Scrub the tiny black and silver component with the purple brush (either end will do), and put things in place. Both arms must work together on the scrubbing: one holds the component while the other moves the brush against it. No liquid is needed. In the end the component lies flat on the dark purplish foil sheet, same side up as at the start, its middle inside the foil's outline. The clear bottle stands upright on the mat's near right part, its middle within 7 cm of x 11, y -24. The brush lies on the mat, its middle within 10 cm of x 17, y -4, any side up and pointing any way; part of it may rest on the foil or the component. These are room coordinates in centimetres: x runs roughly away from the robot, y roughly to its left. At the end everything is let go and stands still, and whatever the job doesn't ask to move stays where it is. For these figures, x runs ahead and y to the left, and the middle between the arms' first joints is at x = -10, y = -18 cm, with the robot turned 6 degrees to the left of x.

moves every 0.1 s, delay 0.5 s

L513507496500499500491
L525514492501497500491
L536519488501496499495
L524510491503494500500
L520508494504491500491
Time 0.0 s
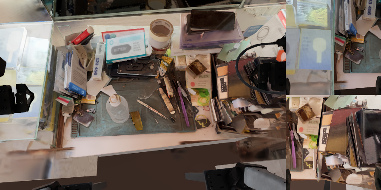C569 R588624312496589546600500510099 L413627298499590543600498506099

L522512495504490500491
L530518491502491500495
L521512494503491500500
L518510495503489500491
L520512496504488500491
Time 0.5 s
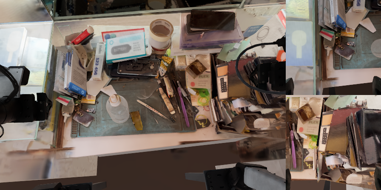C569 R588624312496589546600500510099 L424633294501591542600497504088

L529517492503489500495
L519512495503490500500
L518511496503488499491
L520512497504487500491
L529518494503489500495
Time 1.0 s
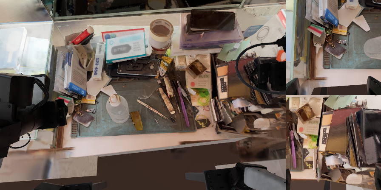C569 R588624312496589546600500510099 L438640291498590543600498508073

L520515497502489500500
L518515499502488500490
L521515499502487501490
L530519496502489501495
L521517498501490501500
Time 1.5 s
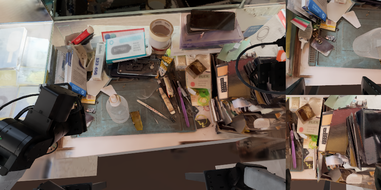C569 R588624312496589546600500510099 L452646288498590544599497512065

L519516500502489501491
L521515501502489501491
L530518499501490501495
L522513500501491501500
L523508504503490499490
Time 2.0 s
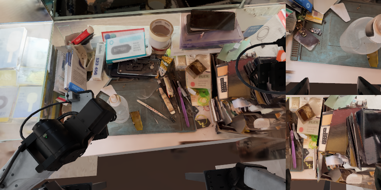C569 R588624312496589546600500510099 L463652286496590543598496518055

L527506505504490498490
L534510505503491499495
L525509503502493500500
L524509505502492500491
L527508505502492500491
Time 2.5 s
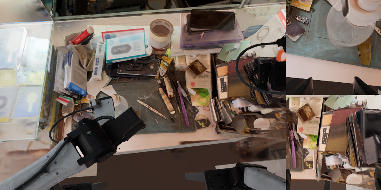C569 R588624312496589546600500510099 L475660285491591540597498526042

L534511506501491500495
L523511503500493502500
L522512504500493501500
L524511505500493501500
L532513507499493500500
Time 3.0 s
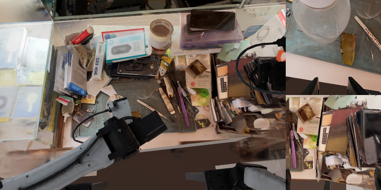C569 R588624312496589546600500510099 L488665286491591540595495532031

L522512504498494502500
L521514502497494502500
L523514503497494501500
L531517504496493501500
L520516501496495503500
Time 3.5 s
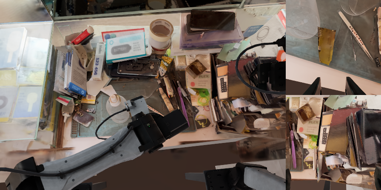C569 R588624312496589546600500510099 L501670289491592539592492538029

L519518500495495503500
L518518501494494503500
L524519504494494502500
L516519502494495503500
L508520499493494504500
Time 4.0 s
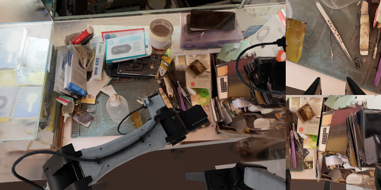C569 R588624312496589546600500510099 L516676293492592538589489544029

L503517497493494503500
L504516498493494502500
L501516497494495503500
L499515498494496504500
L497514499495496504500
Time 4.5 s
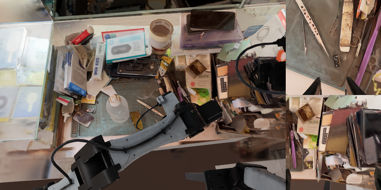C569 R588624312496589546600500510099 L528682296493594533586489550029

L496513499495496504500
L494512500495496504500
L494512500495496504500
L493512500495496505500
L491511500496497505500
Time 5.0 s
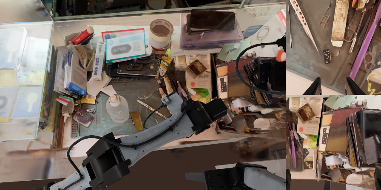C569 R588624312496589546600500510099 L533686297495595530584487553029

L489510499496497505500
L487508498497498506500
L487508499497498506500
L487508499497498506500
L487508499497498506500
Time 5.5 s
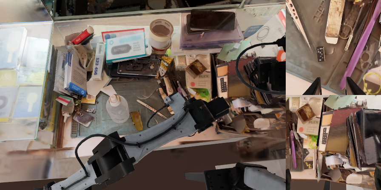C569 R588624312496589546600500510099 L536688298497596528582487555029

L489507499497498505500
L493504500498499503500
L497501499
hold
hold
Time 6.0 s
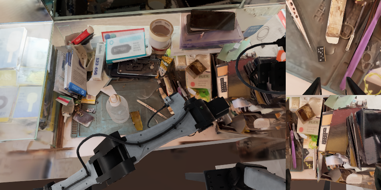C569 R588624312496589546600500510099 L535689297495596526582489556029

hold
hold
hold
hold
hold
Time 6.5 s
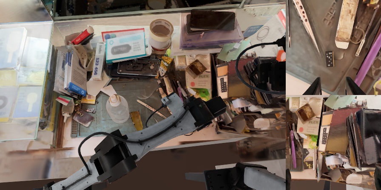C569 R588624312496589546600500510099 L533691297491597524581493558029

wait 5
L499505501500500501500
L497512503499499502500
L496517503
L495522503498499503500
L494524503498499503500
L495522503499499503500
L495522503499500503500
L496522503
L496520503
L496521502
L496521502
L495519502499500503500
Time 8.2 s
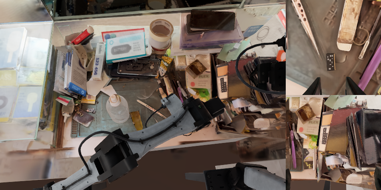C569 R588624312496589546600500510099 L533694297491597523581494558029

L495517502499500503500
L495515502499500503500
L495514502499500503500
L494514502499500503500
L494514501498500503500
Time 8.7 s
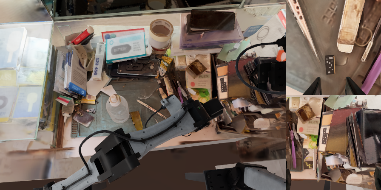C569 R588624312496589546600500510099 L533697298491597524581493558029

L494513501499500503500
L496508501
L498502501
hold
hold
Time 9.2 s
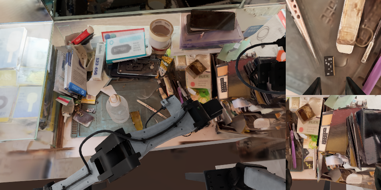C569 R588624312496589546600500510099 L533698298491597524581493558029

L500498501
L500497501
L500497501500500500471
L500497501500500500471
L500497500500500500489
L500498500
L500498500
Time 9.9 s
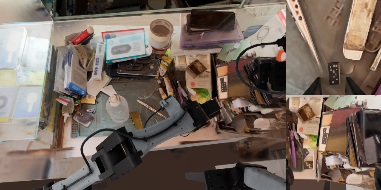C569 R588624312496589546600500510099 L532701298489597522581496558029

L500498500
L500498500
L500498500
L500498500
L500498500
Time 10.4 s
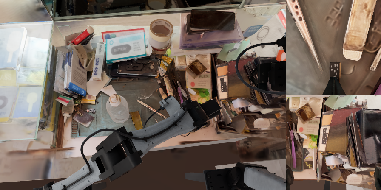C569 R588624312496589546600500510099 L532701298489597522581496558000

L500489500
L500481499
R493513496500500500484 L501469499
R486525492500499499484 L501462498
R480534489501499499491 L500460496
R480532491503500499483 L489469504498504503500
R481529495505501499483 L477479512496508504500
R482530497505502499491 L469485521495511505500
R481530498505503499483 L467483529496512503500
R481530498505503499483 L471474532498512499500
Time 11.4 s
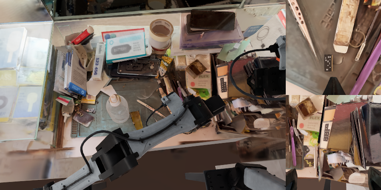C569 R585630309495590543599500512084 L534691299492597524581492558000

R480529498505504499491 L475470531499513496500
R488518501505504500500 L486473521501511495500
R487518502505505500484 L487477521501511495500
R485521502505505500484 L485480523501512495500
R480529498504503499492 L480480528501513495500
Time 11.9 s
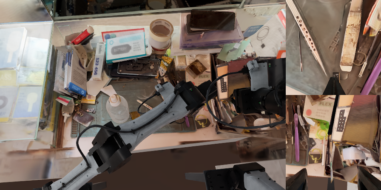C569 R574647303494590543599498517051 L522687308487597518585502552000

R486521499504504499500 L484480524502510495500
R486519501505505500493 L483478525503510495500
R484520503506505500493 L483478524503512495500
R479528500504504500500 L478478526503514495500
R486521501503505500500 L484478522503511495500
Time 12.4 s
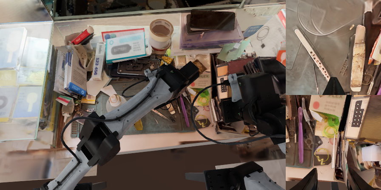C569 R567657300495590544598497518036 L514684317489598516590503543000

R485521503504506500500 L480478522504511495500
R482523503505505500500 L479479521504513495500
R477531500504504499500 L474479521504515495500
R485523502503505499500 L481478519505512495500
R487522505504506500500 L478480517506512495500
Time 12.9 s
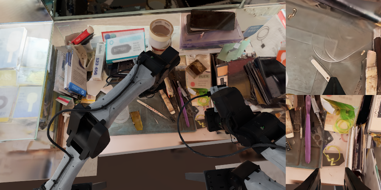C569 R558670297495590544598495520030 L501682328491599515594504533000

R486524506505505500500 L476482513507514495500
R482534502504504499500 L470483512506516496500
R487526502503503499500 L479480514508513495500
R493511505505504501500 L478482515509513494500
R498499508506504502500 L477486509509514495500
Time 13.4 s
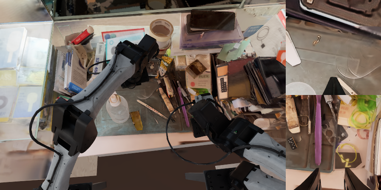C569 R551679296497589545598494518030 L488681334493599514597504523000

R500498506504503500500 L472488506508515495500
R502499503503503499500 L478485510509512495500
R503500501502502498500 L483484511510510495500
R503500501 L489485509510510495500
R503501500 L491487505509509496500
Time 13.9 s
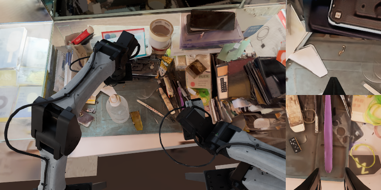C569 R546688295497589546598494517030 L474682334495599513600504509000

R502501500 L491486506509508496500
R502502499 L493485508509507496500
R501502499 L495485508509506496500
R501502498 L497485507509505496500
R500501499 L498486506508504496500
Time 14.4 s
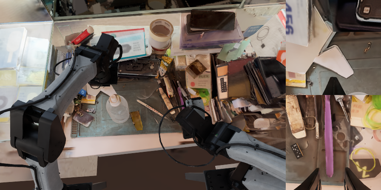C569 R546688296498587549599493515030 L463683333497599515600503499000

L498486506508504496500
L497485507508504496500
L499485507508503496500
L502484507508502496500
L505484507508502496500
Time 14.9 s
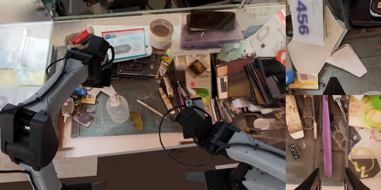C569 R547688296499587549599492515030 L458684333498599516600503494000

L506485507507502496500
L506485507507501496500
L506485506507501496500
L505486506506501497500
L504490504504501498500
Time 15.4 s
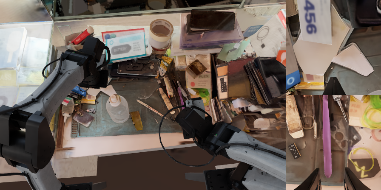C569 R547688296499587549599492515030 L456684333499598517600503491000

L503497503
L501501501
hold
hold
hold
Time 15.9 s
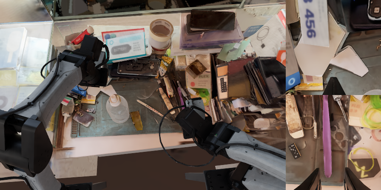C569 R547688296499587549599492515030 L456681334501597523600501491000

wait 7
R498507500500501501500
R496515500
R496521500
R497522500
R496516502502502502500
R495512504503502503500
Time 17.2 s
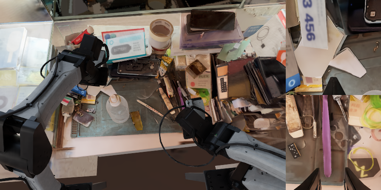C569 R547688296500587549599492515030 L457680335502597524599500490000

R496510504503502503500
R499510503503502503500
R499509503502502502500
R499508503502502502500
R499509503502501502500
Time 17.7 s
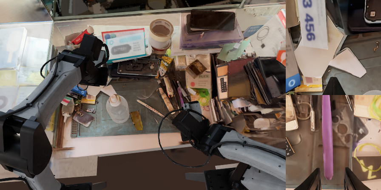C569 R546696295501589546598490515030 L457680335502597524599500490000

R500508502502501502500
R500505502
R500503502
R501503501
R502503500
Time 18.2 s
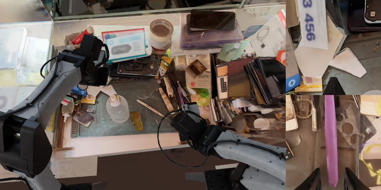C569 R546699295501588547599492515030 L457680335502597524599500490000

R502503500
R503503500
R503503499
R503503498
R503503497
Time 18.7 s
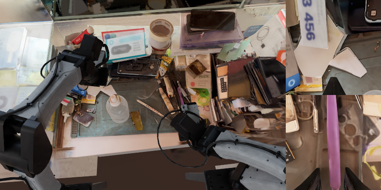C569 R545700295499588548599493514029 L457680334502597523599500490000

R503503497
R503503497499500499471
R503503497499500498471
R504502497499500498489
R504502498499500498491
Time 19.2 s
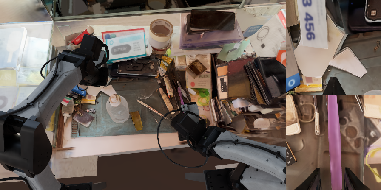C569 R545700296498587549599494514029 L457680334502597523599500490000

R504502498499500498491 L515498505500497500514
R504502498499500498491 L529497509499495499510
R503502497 L535496511499493499507
R503498497 L537498506498491500510
R504494497 L534498503497488500511
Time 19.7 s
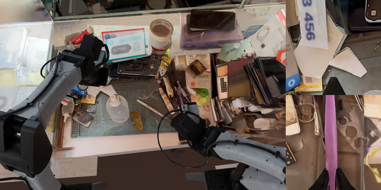C569 R545700296498587550599494514011 L457680334502597523599500490000

R504490497 L534498503497486501507
R503480496499499499491 L534500498498485501507
R502471496499497499491 L534502493497484502507
R498464498500496500491 L534503488497484502500
R498459503503495502491 L533503485498484502500
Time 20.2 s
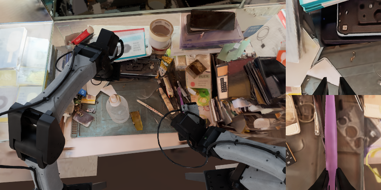C569 R545700296498587550599494514011 L470679339504597523600498491018

R501457505503494501491 L530505480498483502500
R505457506504494501491 L527505477498483502500
R511459515504494501491 L526506476499483502500
R517464523504494501491 L525507474500484502500
R519467528504493500491 L524507473500484502500
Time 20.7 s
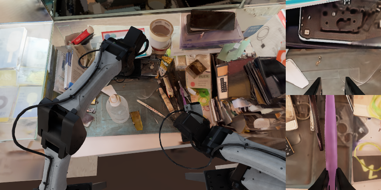C569 R547693294499587549599493515011 L490678339503597523600496504028

R516467532504490501491 L523508472501484502500
R512466534504487502491 L522508472501484502500
R511465536505485502491 L521509471501484502500
R509465537504482502491 L519510470501484502500
R507466539503480502491 L519511469502484502500
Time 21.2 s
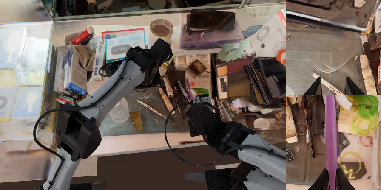C569 R552683299498586552598493516011 L504680330501598521599496516028

R506467539502479502491 L518510469502484503500
R503468538502477501491 L516512469502483503500
R500470536501477501491 L514514470502483503500
R498472532501477501491 L510513473502483503500
R497476525502480501491 L506509480502485503500
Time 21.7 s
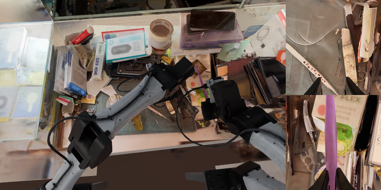C569 R563674313494586551597493523011 L518682316499598521596494529028

R496478520502482501491 L502509486503486503500
R495480518501484501491 L499509490503486503500
R495481519502486501491 L496509493503487504500
R495482517502488501491 L496510494502488504500
R494483517504490502491 L496509495502490504500
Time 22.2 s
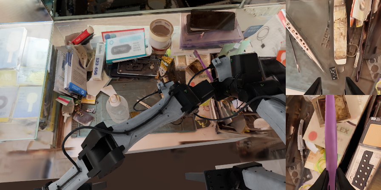C569 R567668326486587547592494539011 L528686304497598521592494540028

R492484519504490502491 L495507495502491504500
R492484521505490503491 L495505495502492504500
R492485523506491503491 L495505495502493504500
R491485525507491503491 L495506495502493504500
R490486524508492504491 L493506497502494504500
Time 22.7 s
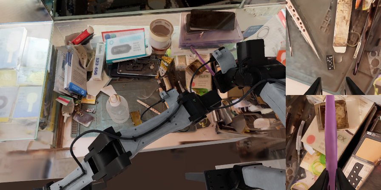C569 R568666330482589541586494551011 L531689299495597522586493550028

R489487523508493504491 L492504499502495504500
R488487523509495504491 L492503501502496504500
R488487523509495504491 L491503502502497504500
R488487522509495505491 L491503502502497505500
R488487522509495505491 L491503502502497505500
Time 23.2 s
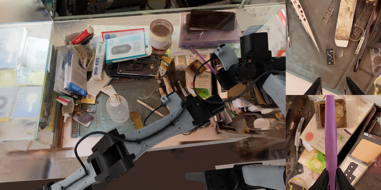C569 R569664332481591536583495555011 L533690297494597522583493555028

R488487522509495505491 L492503501501498504500
R488487522509495505491 L494502501501499503500
R488487522509495505491 L497500500
R488487522509495505491 L498500499
R488487522509495505491
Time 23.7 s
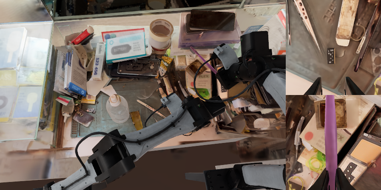C569 R570664332481591536583495556011 L532691297492597523582493557028

R488487522509496504491
R488487522509496505491
R488487522509496505491
R495487510509495504491 L500504501499501501500
R502487500510495504491 L501508503
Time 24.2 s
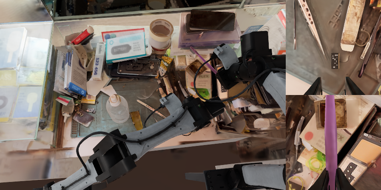C569 R570664332481592535582495556011 L531691297489597523581495558028

R506488492509496505491 L501510504498501502500
R508485487509496504491 L502509504498502502500
R505480492509496503491 L503504504
R502481494508495503491 L501505504
R501485494507495503491 L501507505498502500500
R501487494506496503491 L501509505498502500500
R499487496506496503491 L501512505
R496485500506496503491 L501511505
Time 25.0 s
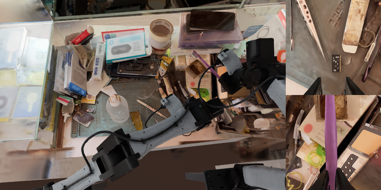C569 R573665327479590537582495557011 L531695297486597522581498558028

R496486502505496503491 L502509505
R496486502505497502491 L501508505
R496486502505497502491 L501509505
R496486502505497502491 L502509505
R496487502505498502491 L501508505
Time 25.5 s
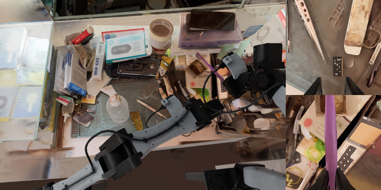C569 R575665325478590538582495558011 L531697297485597521582500557028

R497489502504498502491 L501506505
R499493503 L500505504
R500496503 L500505504
R500497503 L499505504
R500498503 L500504504
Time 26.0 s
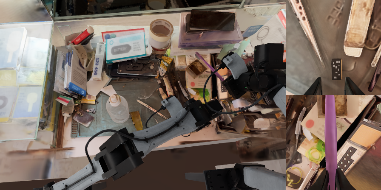C569 R574663325476588540580495559011 L532700297486597522582500557028

R500499502 L500504503
L501502501
L501502499
L501502498
L500501498
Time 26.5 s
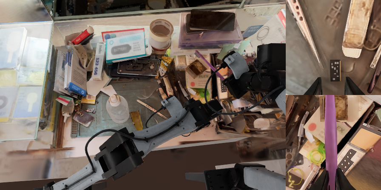C569 R574662325475587542580495560011 L532700298486597522582499557028

hold
hold
hold
L500502500
L500504500
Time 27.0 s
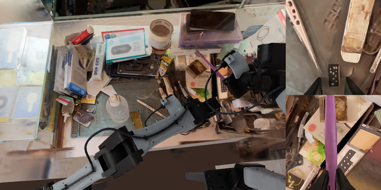C569 R574662325475587542580495560011 L531701299487597521583499556028

L500504500
L500504500
L500504500500500501472
L500504500500500501472
L501504501501500500490
L501503501501500500491
L501503501501500500491
L501503501501500500491
L501503501
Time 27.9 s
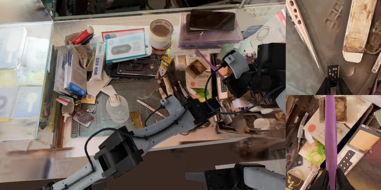C569 R574661325475587542580494560011 L531701298486597520583500556010

L501503501
L501503501
L501503501
L501496500
L502488500
L499474501501502498491
L497459502502503497491
L495458502502503496491
L488454513501504496491
L482454526500506495491
L476457536499507496491
L471463539499508497491
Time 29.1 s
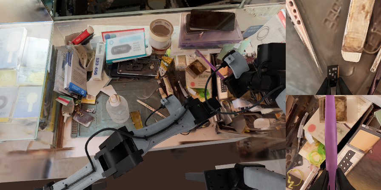C569 R574662326475587542580494560011 L531701298486597520583500556010

L472466536499509497491
L474466532500510497491
R493501500500499500491 L476466531500511496491
R486503500500497500491 L475466532501511496491
R480504500500495500491 L473466533501511496491
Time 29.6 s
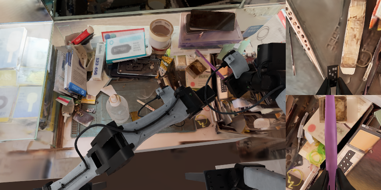C569 R574662326475587542580494560011 L525693306489598519585500552010

R484504499499496500491 L482468522502509496491
R477507500499495500491 L482468521502510495491
R469509502499494500491 L480466522503511495491
R458510503499492500491 L475466526503512495491
R456511506499492501491 L468466530504512495491
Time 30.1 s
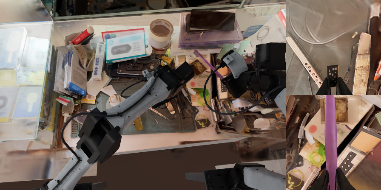C569 R571662326474587542578494562011 L511690321490598515590503543010

R459509509500493501491 L464468529504513496491
R459506513501493501491 L464469525505515496491
R459504515502492501491 L465469520506517496491
R458503515502492501491 L465469517507517495491
R458505515501492501491 L465469516508518495491
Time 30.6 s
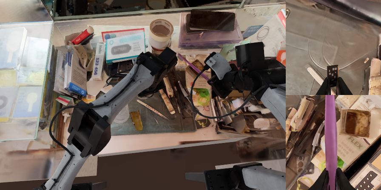C569 R557665326469588537569494572011 L500688330492599513594503534010

R457505514501491501491 L465471514509518495491
R457506514501491501491 L464473511510518495491
R457506513501490500491 L464475509511517495491
R457506512501489500491 L465476507512517495491
R457506510500488500491 L465477508513517495491
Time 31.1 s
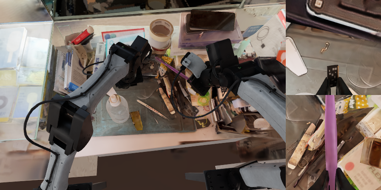C569 R542668329465588532560495580011 L483687334493599511598505521010

R457507509500487500491 L465478507513517495491
R471505504500490500491 L480477510513513496491
R470507500499488500491 L494476513512509496491
R467508499498487501491 L506476515511507496491
R460508500498485501491 L508478512509504496491
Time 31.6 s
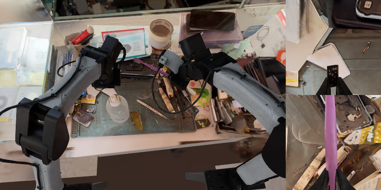C569 R524671335461588528549494587011 L464686332496599512600503503010

R468509496497487500491 L508478509508503497491
R474509492496488500491 L507478508508502497491
R479508492496489500491 L505480508507501497491
R479508493496490500491 L504484506506501497491
R481508491496490499491 L503492504503500499491
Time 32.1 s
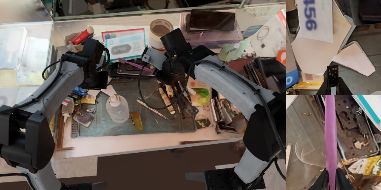C569 R511672340457587525537492592011 L455686332499599517600502492010

R484508490496491499491 L502499502
R487508490496492499491
R489508490496493500491
R489508491496493500491
R489508490496494500491
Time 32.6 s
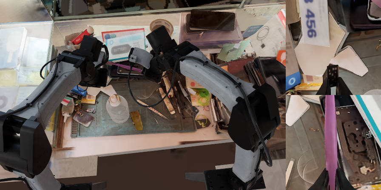C569 R500674341454587520525491596011 L456680334502597524600500491010

R488507491496494499491
R491507490496495499491
R494506490496496499491
R498507489495496499491 L500502500
R499507490496497500491 L499503500
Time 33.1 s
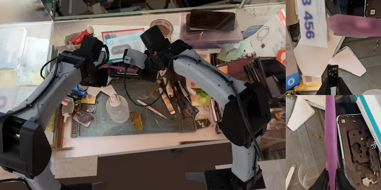C569 R496675342453587517520491598011 L457680334502597524600500490010

R498506491496497500491 L499503499
R498506491496497500491 L499503499
R499507492496498500491 L500503499
R499506493497498499491 L500503499
R500504495 L499503499
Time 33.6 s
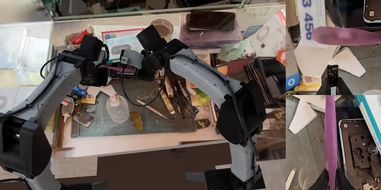C569 R494675341453587516518491598011 L457680334502597524600500490010

R500503497
hold
hold
hold
hold
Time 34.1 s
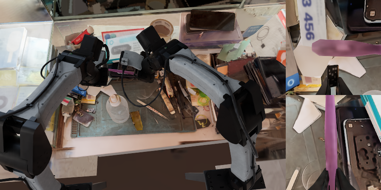C569 R493676340453587512515494599011 L457680334502597524600500491010

hold
R499500493
R497499485
R496502483
R496498486
R494493493504501502491 L501499502
R493494496503501502491 L502498504
R491494497503501502491 L502498505
R489494498 L502498504
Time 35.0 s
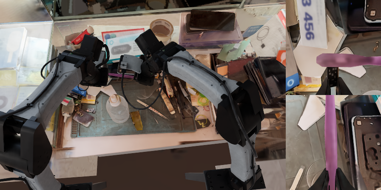C569 R493680337454589509514497599011 L457680334502597523600500491010

R493495497 L502498504
R497495496 L502498503
R504495495 L502498503
R510495494 L502499502
R512492493
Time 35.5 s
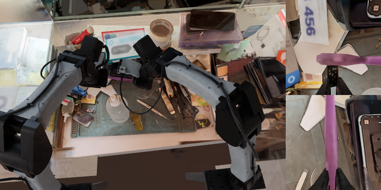C569 R492682335454588511516496599011 L456681333501598522600501491010

R511482498503499502491 L499500496
R503475502505499504491 L498501494
R498474504505500504491 L498501494497500500491
R493478505504500503491 L498501494497500500491
R488480506503501503491 L498501494
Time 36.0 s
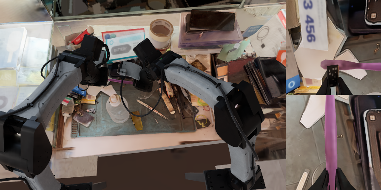C569 R493686333456589509515498599011 L457680335502597525600501491010

R487481508504501503491 L499501496
R487488506503501502491 L499500497
R491492504502501503491 L499500498
R497493504502502503491
R505493504502502503491
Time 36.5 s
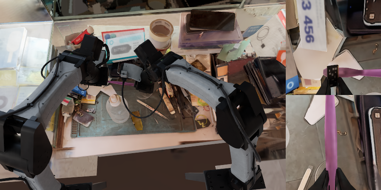C569 R493683333455589509514496599011 L457680335503597524600500491010

R511493503502502503491
R513491502502502503491
R513485503503502503491
R505477508505502504491
R498473510506501505491
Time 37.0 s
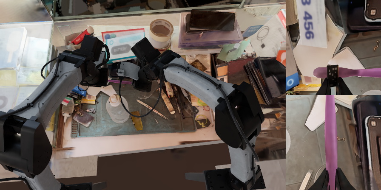C569 R491683333455589510513496599011 L457680334502597523600500490010

R490475509506501505491
R484476510506501505491
R483478511505501504491
R485484509504502503491
R493492505502502502491
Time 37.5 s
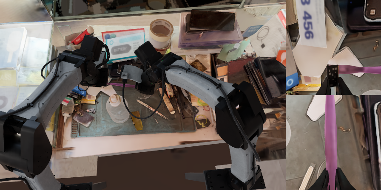C569 R494686331457590507513499599011 L457680334503597523600500490010

R498494503502502503491
R506494504502502502491
R512494503502502502491
R514491502502502502491
R513486503503502503491
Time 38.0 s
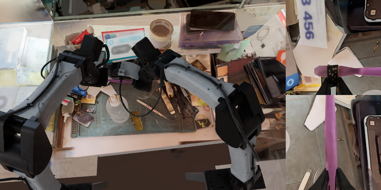C569 R491682333455589510513496599011 L457680334502597523600500491010

R506478507505502505491
R499474509506501505491
R490475510506501505491
R485477509505501505491
R483479510505501504491
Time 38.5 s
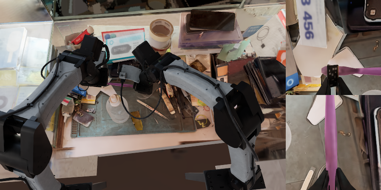C569 R494687331457590507513499599011 L457680334502597523600500490010

R485486508503501503491
R492493504
R498495503502502502491
R507494502501502502491
R514495501501502502491
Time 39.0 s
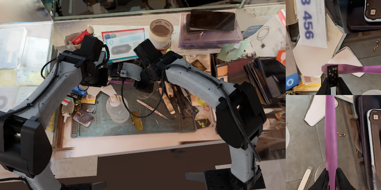C569 R492682333454588510514496599011 L457680334502597523600500490010

R515492501502502502491
R514485503503502503491
R506476508505502505491
R498472510506501505491
R490475509506501505491
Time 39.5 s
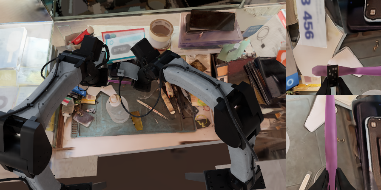C569 R491685332455589508513497599011 L457680334502597523600500490010

R485476510506501505491
R486478510505502504491
R487484508504502503491
R488492505502502502491
R490494505502502502491
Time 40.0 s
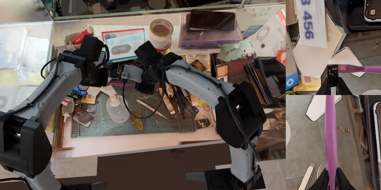C569 R494686331456590507513499599011 L457680334502597523600500490010

R495493505502502502491
R501492505502502502491
R505491505502502502491
R508491504502502502491
R508490503502502502491
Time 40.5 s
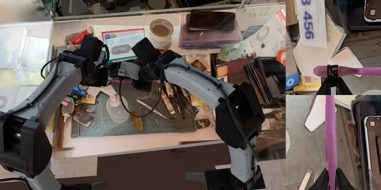C569 R491682333454588510513496599011 L457680334502597523600500490010

R506489503502502502491
R504485505503502503491
R503484506503502503491
R503484506503502503491
R503484506503502503491
R503484506503502503491
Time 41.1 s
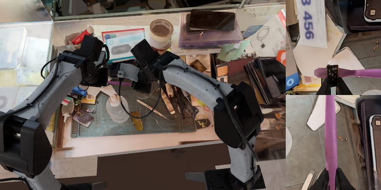C569 R491684332455589508513497599011 L457680334502597523600500490010

R501486504503501503491
R500492502
R498493502
R497494502 L498501499
R497494502 L498501499
R497494502 L498501499
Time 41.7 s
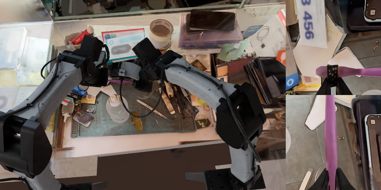C569 R492682333455589510514496599011 L457680334503597524600499490010

R497494502 L498501499
R497494502 L498501499
R497495502 L498502499
R497495502 L498502499
R497495502 L498502499
R497495502 L498502499
R497496502 L498502499
R497496502 L498502499
R497496502 L499502499
R498496502 L499502499
R498496502 L499502499
R498496501 L499502499
R498496501 L499502499
R499504502 L499502499
R500512502 L499502499
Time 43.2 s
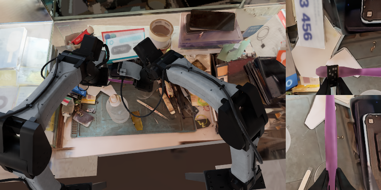C569 R493681333454588511514495599011 L458680334504597524600499490010

R506515501
R513518500 L501502499
R527516498 L501502499
R539513497498501498491 L501502499
R540504497497501496491
R534499496497500495491 L498501500
R521496494496499494491 L498501500
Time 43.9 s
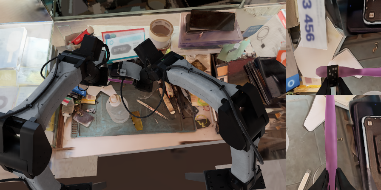C569 R492682333451586513514494599011 L457680335502597525600500490010

R513500488493499492491 L502500502
R503511486490499490491 L504498504
R497519486489500489491 L504498504
R500528485488500488491 L504498504
R497539483487501487491 L504498504
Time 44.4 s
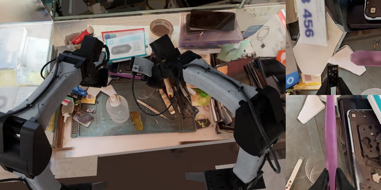C569 R501675336446582518516489598011 L457680333502597523600500490010

R495545484487500487491 L504498503
R492547486487501488491 L504498502
R495548488487501488491 L503498501
R499549489487502487491 L503498501
R504550490487502487491 L502499501
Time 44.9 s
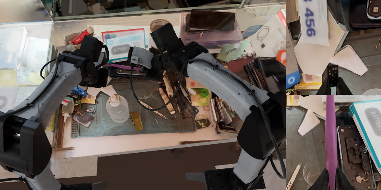C569 R498664338444580521516485598011 L456681333502597522600500491010

R504551489488502487491 L502499500
R504553489488503486491 L502499500
R502554489488503486491
R503553490488502486491
R507553491488503486491
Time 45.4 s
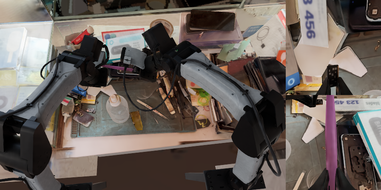C569 R492662337443579519514486598011 L457681334502597523600500491010

R510553492489503486491
R511553491489503486491
R511553491489502486491
R511553491489502486491
R511550491489502486491
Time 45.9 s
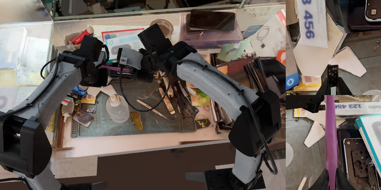C569 R490662336442579519514487598011 L457681334502597523600500491010

R510540491491502488491
R509525493494501492491
R506510496497501496491
R503502498
R502502499
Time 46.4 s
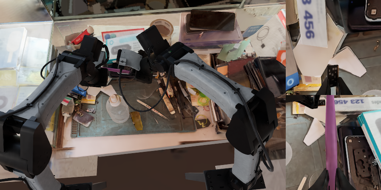C569 R490667336445582517514489598011 L457681334502597523600500491010

R502502498
R502502499
R502502499
R502502499
R502501499
R502502499
R502502499
R502501499
R502501499
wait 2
R501497498
R501493497
R498495497
R495497498
R492498498
R489498499
R493500499
R497502498
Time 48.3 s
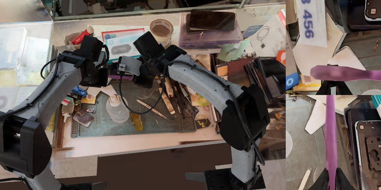C569 R492675334453587512515494599011 L457681334503597523600499491010

R502503498
R508503497
R511502496
R511498495 L501498502
R507496497 L500497503
R502495498 L499497503
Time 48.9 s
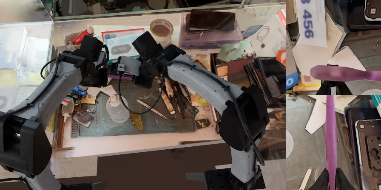C569 R492675334454588512516494599011 L457681334503597523600499491010

R495496499 L498498503
R489496500 L498498503
R487497501 L498498502
R486501501 L497500501
R490503499 L498501499
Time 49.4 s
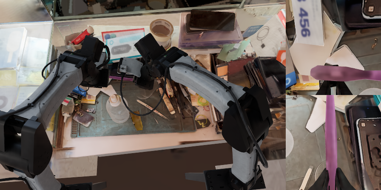C569 R493676333453587513516494599011 L458681333503597522599499490010

R495504498 L500501498
R502504497 L502501498
R508504496 L502501497
R511503495 L502501497
R512501494 L502501498
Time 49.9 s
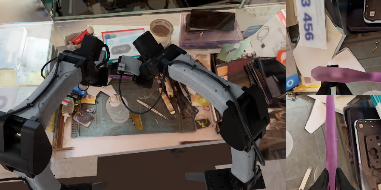C569 R492674334454588513516494598011 L457680334502597524600500491010

R507499495 L501501498
R502498496 L500500499
R495498497
R489497498
R487498500
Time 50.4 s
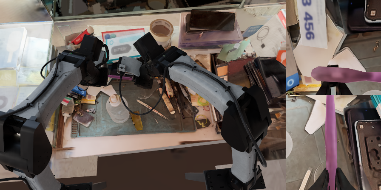C569 R492675334452587513516494598011 L457680334503597523600499491010

R485501501 L498501499
R490503499 L499501498
R495504498 L500501498
R502504497 L501500498
R508504497 L501500498
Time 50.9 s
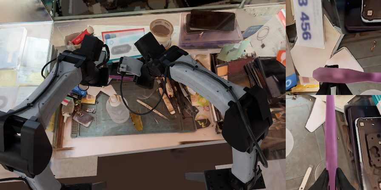C569 R493674334454588513516495598011 L458680334503597524600499490010

R511502497 L502499499
R511498497 L502497501
R507496498 L501497502
R501495499 L499497502
R494495500 L498497502
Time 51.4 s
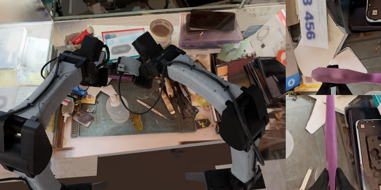C569 R492675334454588512516495599011 L457681334501597523600501491010

R488495501 L498497503
R486496503 L498497502
R484499504 L498497502
R489501502 L500497501
R495502501 L501498501
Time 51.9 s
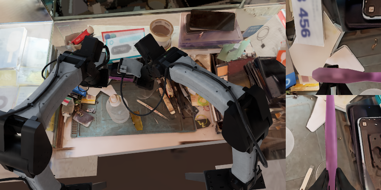C569 R493676333453587512516495599011 L458681333504597522599498490010

R502502499 L503498500
R508502498 L503498500
R512501498 L503498500
R512498497 L504497501
R507496499 L502497502
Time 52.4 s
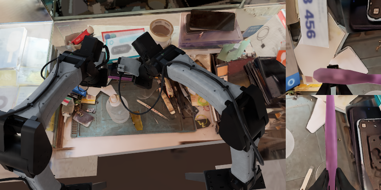C569 R492675333455588512516495599011 L457681334501597523600501491010

R501495500 L500498502
R493497500
R488497501
R489498502
R487502501 L498502500
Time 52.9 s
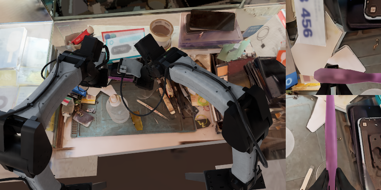C569 R493676333453587512516495599011 L458681333503597522600499490010

R485503501 L499502499
R487504500 L500503498
R491503499 L501503498
R496503499 L503503498
R499503498 L503502498
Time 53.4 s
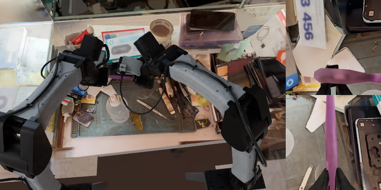C569 R493674334454588512516495599011 L457680334502597524600500491010

R502502498 L502502498
R503502497 L502502498
R503502497 L502502498
R502501497 L502502499
R501501497 L501502499
R501501497 L501502499
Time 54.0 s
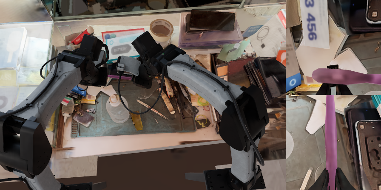C569 R491675334454588512516494599011 L456680334501597524600501491010

R501501497 L501502499
R500500497
R500499498
R500499498
R500498499
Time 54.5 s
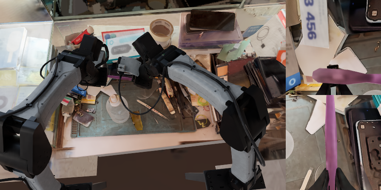C569 R492675333454588512516495599011 L457680334502597524600500491010

L499500502
R499498499 L498500502
R499498499 L499500502
R499498499 L499500502
R499498500
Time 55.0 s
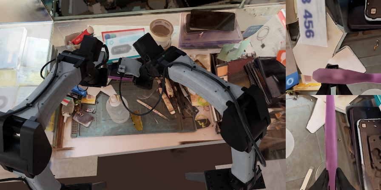C569 R492675333454588512516495599011 L457680334503597523600499491010

R499498500 L498500502
R499498500
R499498500
R499498500
R499498500
R499498500
R499498500
R499498500
R499498500
R499498500
R499498500
R500487503
R502476506500499501491
R505478505501496502491 L489501489499498501491
R505486503501493503491 L477503478498496501491
R505496500500492503491 L471504471497495501491
R505503500501489504491 L468506464497492501491
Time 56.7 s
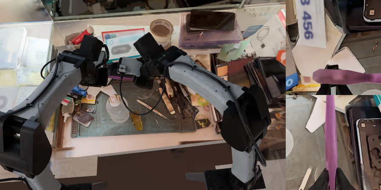C569 R493675333454588512515494599011 L457680334503597523600499491010

R505510503502487504491 L472510461497491501491
R505515503503486504491 L476514456496490501491
R502518503503485504491 L480516454496488501491
R499523503503484503491 L483516454497486500491
R496526504503483503491 L485517453497485500491
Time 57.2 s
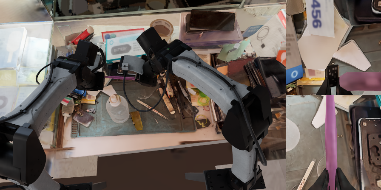C569 R495672332453588506507497600011 L452680329502597525600499494010

R496532504502483502491 L488519453497485500491
R497535504501483502491 L489522454498484500491
R497532504501484502491 L491524455498484500491
R497532504501484502491 L493529468497488501491
R496530505502485502491 L495531481497491501491
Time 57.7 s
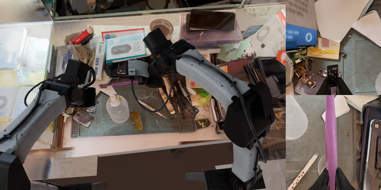C569 R497676330450586496487496599011 L445685313499597525600499506010

R496524506502489502491 L496528490497494501491
R497523507502493502491 L495525490496496501491
R497521507501496502491 L496521489495497501491
R497522508501498502491 L495519488495497502491
R498522508 L496518486494498502491
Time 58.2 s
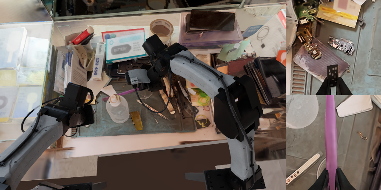C569 R497687329451586486467497594011 L444691301496596526598499519010

R499522508 L495517484493498502491
R499522507 L494515483492498502491
R500523506 L494515483492498502491
R500524506 L494515482492498502491
R500524506 L495515482492499502491
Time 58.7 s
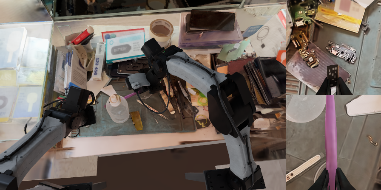C569 R497692328452585481458496590011 L444695302497595530598497521010

R500521506 L495512484493499502491
R500518506 L497507489495499502491
R500516506 L498503493496499501491
R500515506 L498502495
R500515506 L499501497
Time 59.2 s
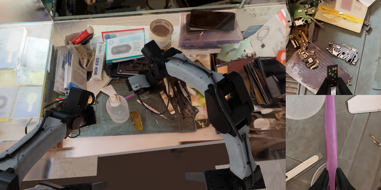C569 R496695328451585481457495590011 L443697302496596529597497522010

R500515505
R501513505
R501507504
R501502503
R501502501
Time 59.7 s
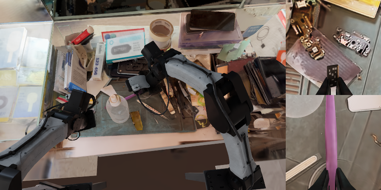C569 R496697329451585482457494590011 L442699298495597523597500523010

hold
L500499502
hold
hold
L501499502
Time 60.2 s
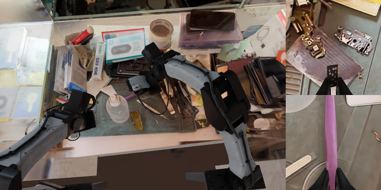C569 R496700330450585481457495590011 L442699298494597523597500523010

L501499502
L501499502
L501498502
L501498502
L501498502
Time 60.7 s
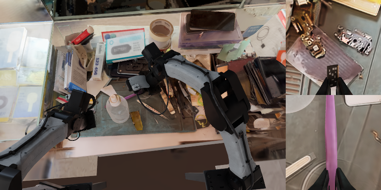C569 R496700330450585482458495591011 L442699298494597523597500523010

L501498501
L501499501
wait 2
L500501502
L499503503
R501501500500499499515 L499503502500500500515
R501501500501499499515 L500502502501501500515
R501501500501499499513 L500501502501501500512
R502501497 L500501502
R502501497 L500501502
R502502497 L500501502
R502492497 L500492502
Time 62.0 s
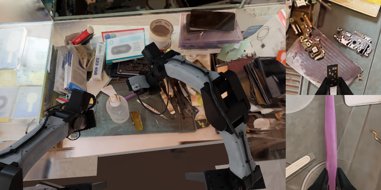C569 R496700331449584482459494591018 L443700298494597522597500523017

R502482497 L500483501
R501465494497500502500 L498468500
R497448491495501506500 L496455498
R489430484494502513523 L486445493
R482413479494503519523 L476442487
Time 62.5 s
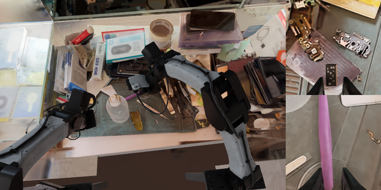C569 R496700331449584483459493591024 L443700299494597523597500523023

R481422483497502519535 L478462483496499501500
R481431480496502518524 L487482482495501501500
R482442477494501515513 L496499483494502500500
R482445474493501515500 L498502488495501500500
R478438472494501515517 L499501492497500499500
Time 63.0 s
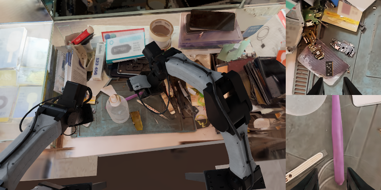C569 R497692327450584478460501592046 L440683302495596528597499523023

R477433472495500516517 L499501493
R477433474496500516509 L500501495
R482444479497500514500 L500500497
R482451482497500513500 L500500498
R482456483497500513500
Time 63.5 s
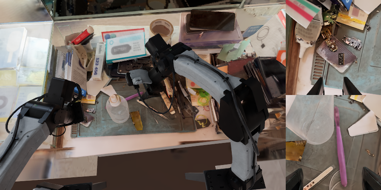C569 R495678322441577476464501593074 L437678299494597525597500523023

R481459482497499513500
R482460483498499513500
R482460487500498513500
R484460489501498513500
R484461490501498513500
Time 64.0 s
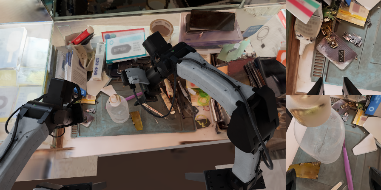C569 R490666316434571474466503594086 L437678298495597524597500523023

R485460490501498513500
R485460489502498513500
R486461490502498512500
R488464491502498511500
R489466493502497511500
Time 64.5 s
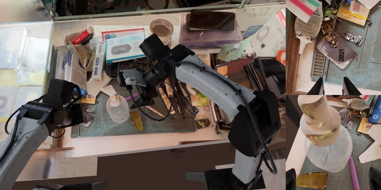C569 R487663312432568472468507594086 L437678297495597523597500523023

R490467494503497511500
R491467494503497511500
R491468494503497511500
R491468494503497511500
R492471495503497510500
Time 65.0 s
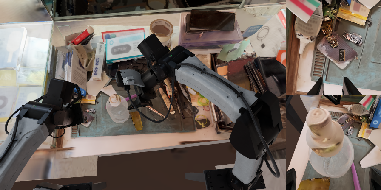C569 R486661310431566472469508595086 L437678297495597523597500523023

R494479496502498507500
R496490499501499504500
R498497501
hold
hold
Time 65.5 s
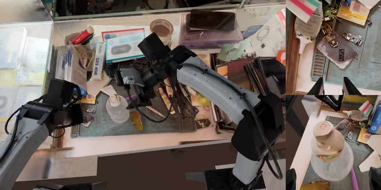C569 R484655309427562472467504594086 L437678297495597523597500523023

hold
hold
hold
hold
R500502501
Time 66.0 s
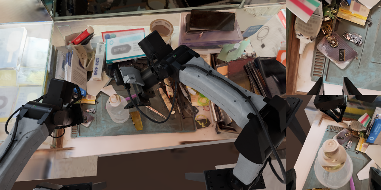C569 R483652309425559471466502594086 L437678297495597524597500523023

R500502501
R500502501
R500502501
R500502501
R500503501
R500503501
R500503501
R500503501
R492508497500500499491
R484512494500500499491
R479516492500500499484
R479520492499500498489
R485523496498501498488
R491523498498502497493
R496519500498502497491
R498515500498501497494
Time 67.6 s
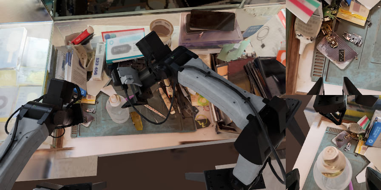C569 R480652307424559472465501594075 L437678297495597524597500523023

R500514500498501498500
R500514500
R500513500
R501514499498500498500
R501513498498500497495
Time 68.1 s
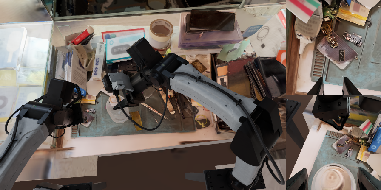C569 R475654305424559472465500594058 L437678297495597524597500523023

R501510499499500498494
R501505499
hold
hold
R499497500
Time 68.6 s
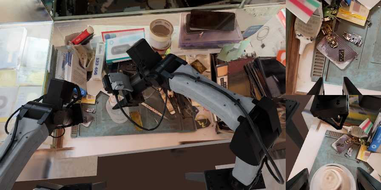C569 R475656306425559472466502594054 L437678297495597524597500523023

R499497500500500501476
R500497500500500500476
R500497500500500500487
R500498500500500500489
R500498500500500500489
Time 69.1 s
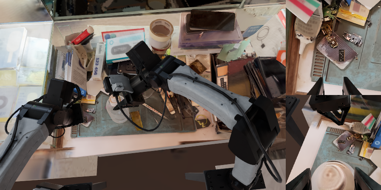C569 R475658305425560471466503594051 L437678297495597524597500523023

R500498500500500500489
R500485500
R500472500
R500459500
R498449500501499503490
R498460499501499504490
R499476497500499503490
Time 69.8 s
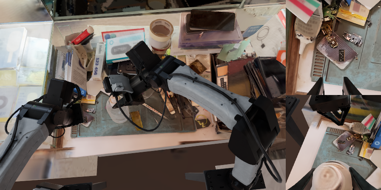C569 R475658305426561472466503594038 L437678297495597524597500523023

R500491496
R500492496499498502490
R498490498500498503490
R497489499500498504490
R496489500501498505490
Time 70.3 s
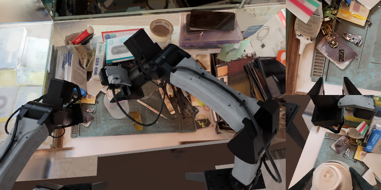C569 R475647306426562473467502594038 L437678297495597524597500523023

R496489500501499505490
R497491499500499504490
R497491499501499504490
R498492500501499503490
R498493500501499503490
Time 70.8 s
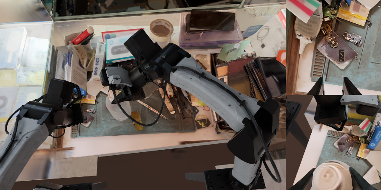C569 R476647306427563472467504594038 L437678297495597524597500523023

R499495500
R500497500
hold
hold
hold
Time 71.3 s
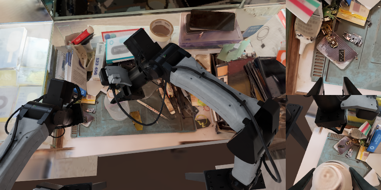C569 R475646306426561471466503594038 L437678297495597524597500523023

R516500497500501500490
R530502494500502500490
R539502489
R546499491501503500490
R546497492502503501490
R543499490
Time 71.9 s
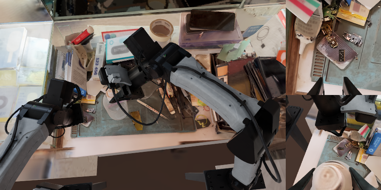C569 R475645305425560471466503594038 L437678297495597524597500523023

R543501489501501501490
R544504488
R544506486499501499490
R545505485
R546504483
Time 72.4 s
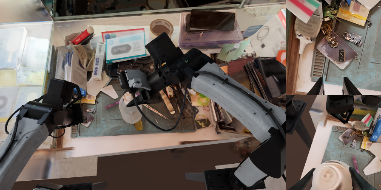C569 R491646302424560474470503595038 L437678297495597524597500523023

R545504482497500499490
R547506480496500498490
R547507477495499498490
R544507477495499498490
R541513477494499499490
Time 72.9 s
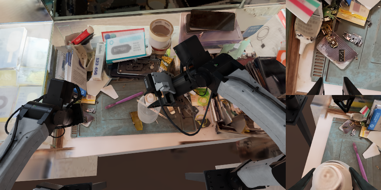C569 R506645301422560479473499596038 L437678297495597524597500523023

R535517476494499499490
R529519477493499499490
R521515479493498499490
R512514482493498500490
R506515484493498500490
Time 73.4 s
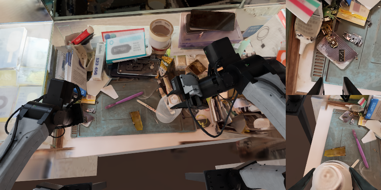C569 R523645300422560484477497597038 L437678297495597524597500523023

R504517484493499500490
R503516487493499500490
R503514489494499500490
R502510490494499500490
R503511490494500500490
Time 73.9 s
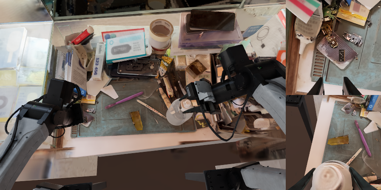C569 R532649298422561484477496597038 L437678297495597524597500523023

R503513489493500500490
R503514488492500500490
R503510489493500500490
R503507490493500500490
R503506490493500500490
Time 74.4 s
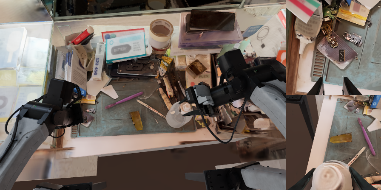C569 R532653297422561484476496597038 L437678297495597524597500523023

R503506489492500500490
R503506489492500500490
R503506489493500500490
R502505491494500499490
R501503494495500499490
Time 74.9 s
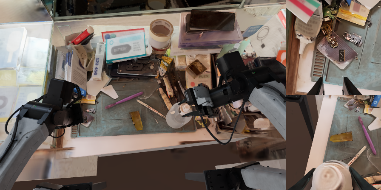C569 R532655297422561484476495597038 L437678297495597524597500523023

R500501497
hold
hold
hold
hold
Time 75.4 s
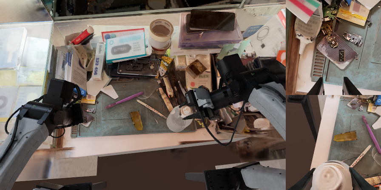C569 R533656295422560481476500597038 L437678297495597524597500523023

hold
hold
hold
hold
R501500499
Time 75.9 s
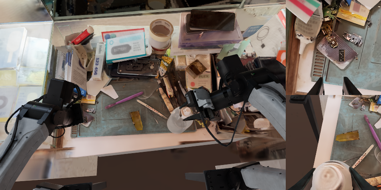C569 R533657294422560480476502597038 L437678297495597524597500523023

R502502497
R502503497
R502505497
R502505497501500500536
R502504498501500500536
R503505498501500499523
R504507499502500497500
R505508499502500496500
R506509500502500496500
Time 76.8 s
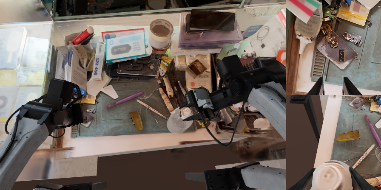C569 R533657294422559479476502597044 L437678297495597524597500523023

R517500502502500496500
R528490505502500496500
R535481506502504496500
R535477505500507496500
R529483499497512496500
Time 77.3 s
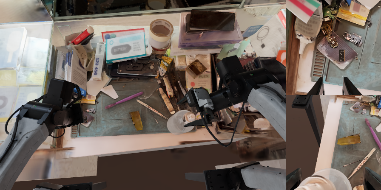C569 R532656293420556478476503597072 L437678297495597524597500523023

R524486497496516496500
R515490495497512497500
R508497494496508497500
R504505496493504497500
R502507497493502497500
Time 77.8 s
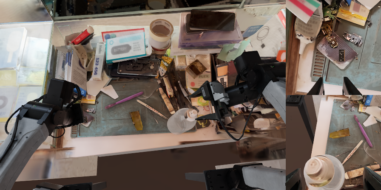C569 R543650298419557489486499599072 L437678297495597524597500523023

R502505498495502497500
R502505498495502497500
R502505498496501497500
R502504498497500498500
R501503498
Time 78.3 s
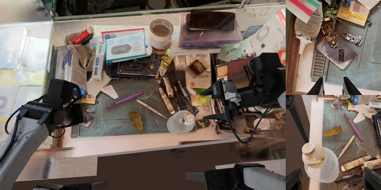C569 R546646298418557498495497600072 L437678297495597524597500523023

R500502499
hold
hold
hold
hold
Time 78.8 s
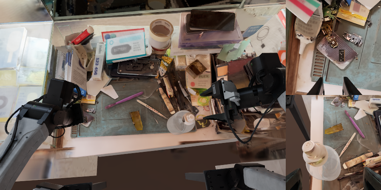C569 R547647297419559497497500600072 L437678297495597524597500523023

hold
R497504489505503502500
R494509477508507504500
R486513478510507505500
R477509490512507505500
R472508506509504505500
R472508515506504504500
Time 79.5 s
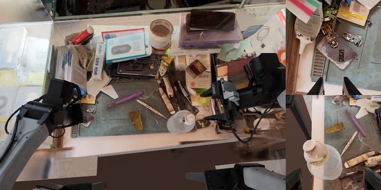C569 R547648297420560497497502600072 L437678297495597524597500523023

R479504520506505503489
R484501519506505503489
R491497516506505502488
R494494514507503502494
R497492511507502502500
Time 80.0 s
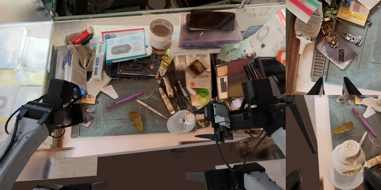C569 R540657286418558502501498600072 L437678297495597524597500523023

R497493508506501502500
R498494506506501501500
R498494506506501501500
R498495505505500501494
R499497503503500501494
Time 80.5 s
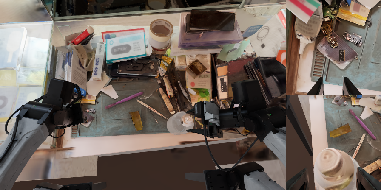C569 R537659289418557505504498600057 L437678297495597524597500523023

R499499502
hold
hold
hold
R500500499500500500475
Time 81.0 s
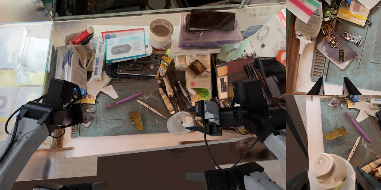C569 R536657290417556508505494600053 L437678297495597524597500523023

R500500499500500500475
R500500499500500500487
R500500500500500500489
R500500500500500500489
R500500500500500500489
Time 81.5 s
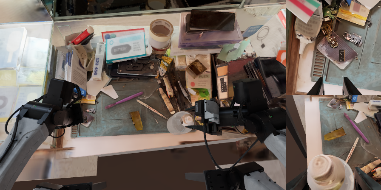C569 R536657290417556509505493600046 L437678297495597524597500523023

R500492500
R500484500
R499478503497500498490
R498474506494500496490
R496477508493499497490
R495482509493499497490
R496488504495499499490
R497489502
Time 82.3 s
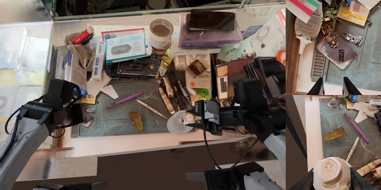C569 R536656290418557508506494600039 L437678297495597524597500523023

R498488501
R497486502501499503490
R496485503502499503490
R496485504503499504490
R496487504503499504490
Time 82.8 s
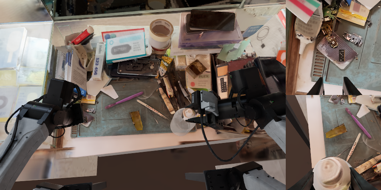C569 R536654292423563503506503600039 L437678297495597524597500523023

R497492502501499503490
R497494500501499503490
R497495500
R498497499
R499498500
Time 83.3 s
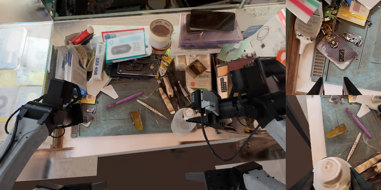C569 R536652293423563503506503600039 L437678297495597524597500523023

hold
hold
hold
hold
hold
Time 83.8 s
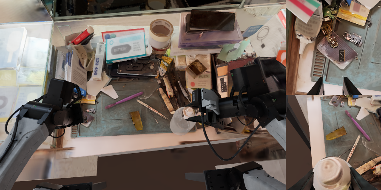C569 R535650293422562503505502600039 L437678297495597524597500523023

hold
hold
hold
hold
R501507500
R502512500
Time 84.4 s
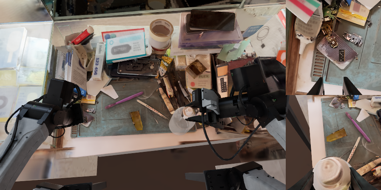C569 R535650293421561503505502600039 L437678297495597524597500523023

R502515500
R502516500
R502514501
R502513501
R502511501
R502510501
R502510501
R502510500
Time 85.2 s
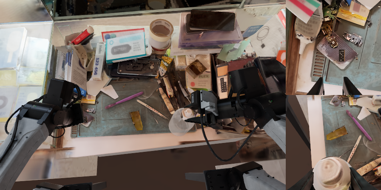C569 R535653293421561502505502600039 L437678297495597524597500523023

R501510500
R501508500
R501506500
R501506499
R502506499
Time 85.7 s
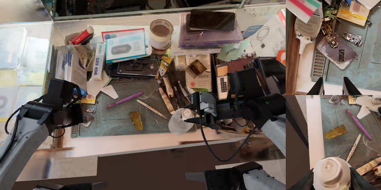C569 R535656293421561503505501600039 L437678297495597524597500523023

R502506499
R501504500
R500502499
R500502499
R500502499
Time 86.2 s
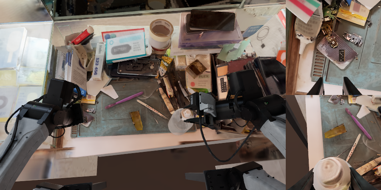C569 R535657293421561503504501600039 L437678297495597524597500523023

R500502499
R500502499
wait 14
R501501499499500499535
R501501499499500499535
R501501500499500499523
hold
hold
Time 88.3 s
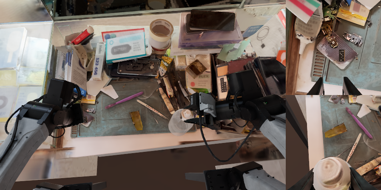C569 R535658293420561503505501600039 L437678297495597524597500523023

hold
R513489499
R526479499
R539467499501504500500
R544461494501505501500
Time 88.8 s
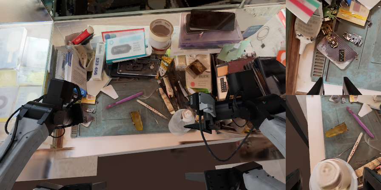C569 R535658293421561502504503600072 L437678297495597524597500523023

R529474488
R512486485498498501500
R499496486497495501500
R498496492498497501500
R499496496
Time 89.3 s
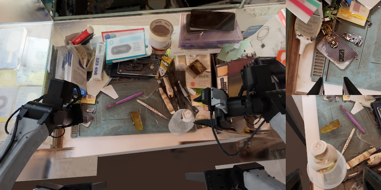C569 R544652296421561508510500599072 L437678297495597524597500523023

R499495498
R499495499
R499497500
hold
hold
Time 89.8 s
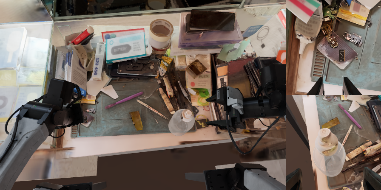C569 R550648293422561508511502599072 L437678297495597524597500523023

hold
hold
hold
hold
hold
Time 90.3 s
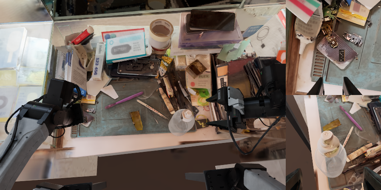C569 R550647293421561507510502599072 L437678297495597524597500523023

hold
hold
hold
hold
hold
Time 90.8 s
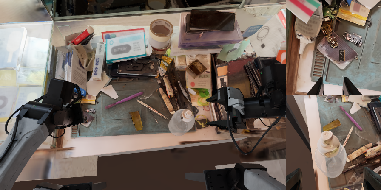C569 R550647293421561507510502599072 L437678297495597524597500523023

hold
hold
hold
hold
hold
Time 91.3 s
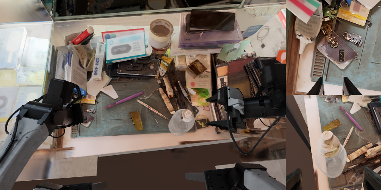C569 R550647293421561507510502599072 L437678297495597524597500523023

done
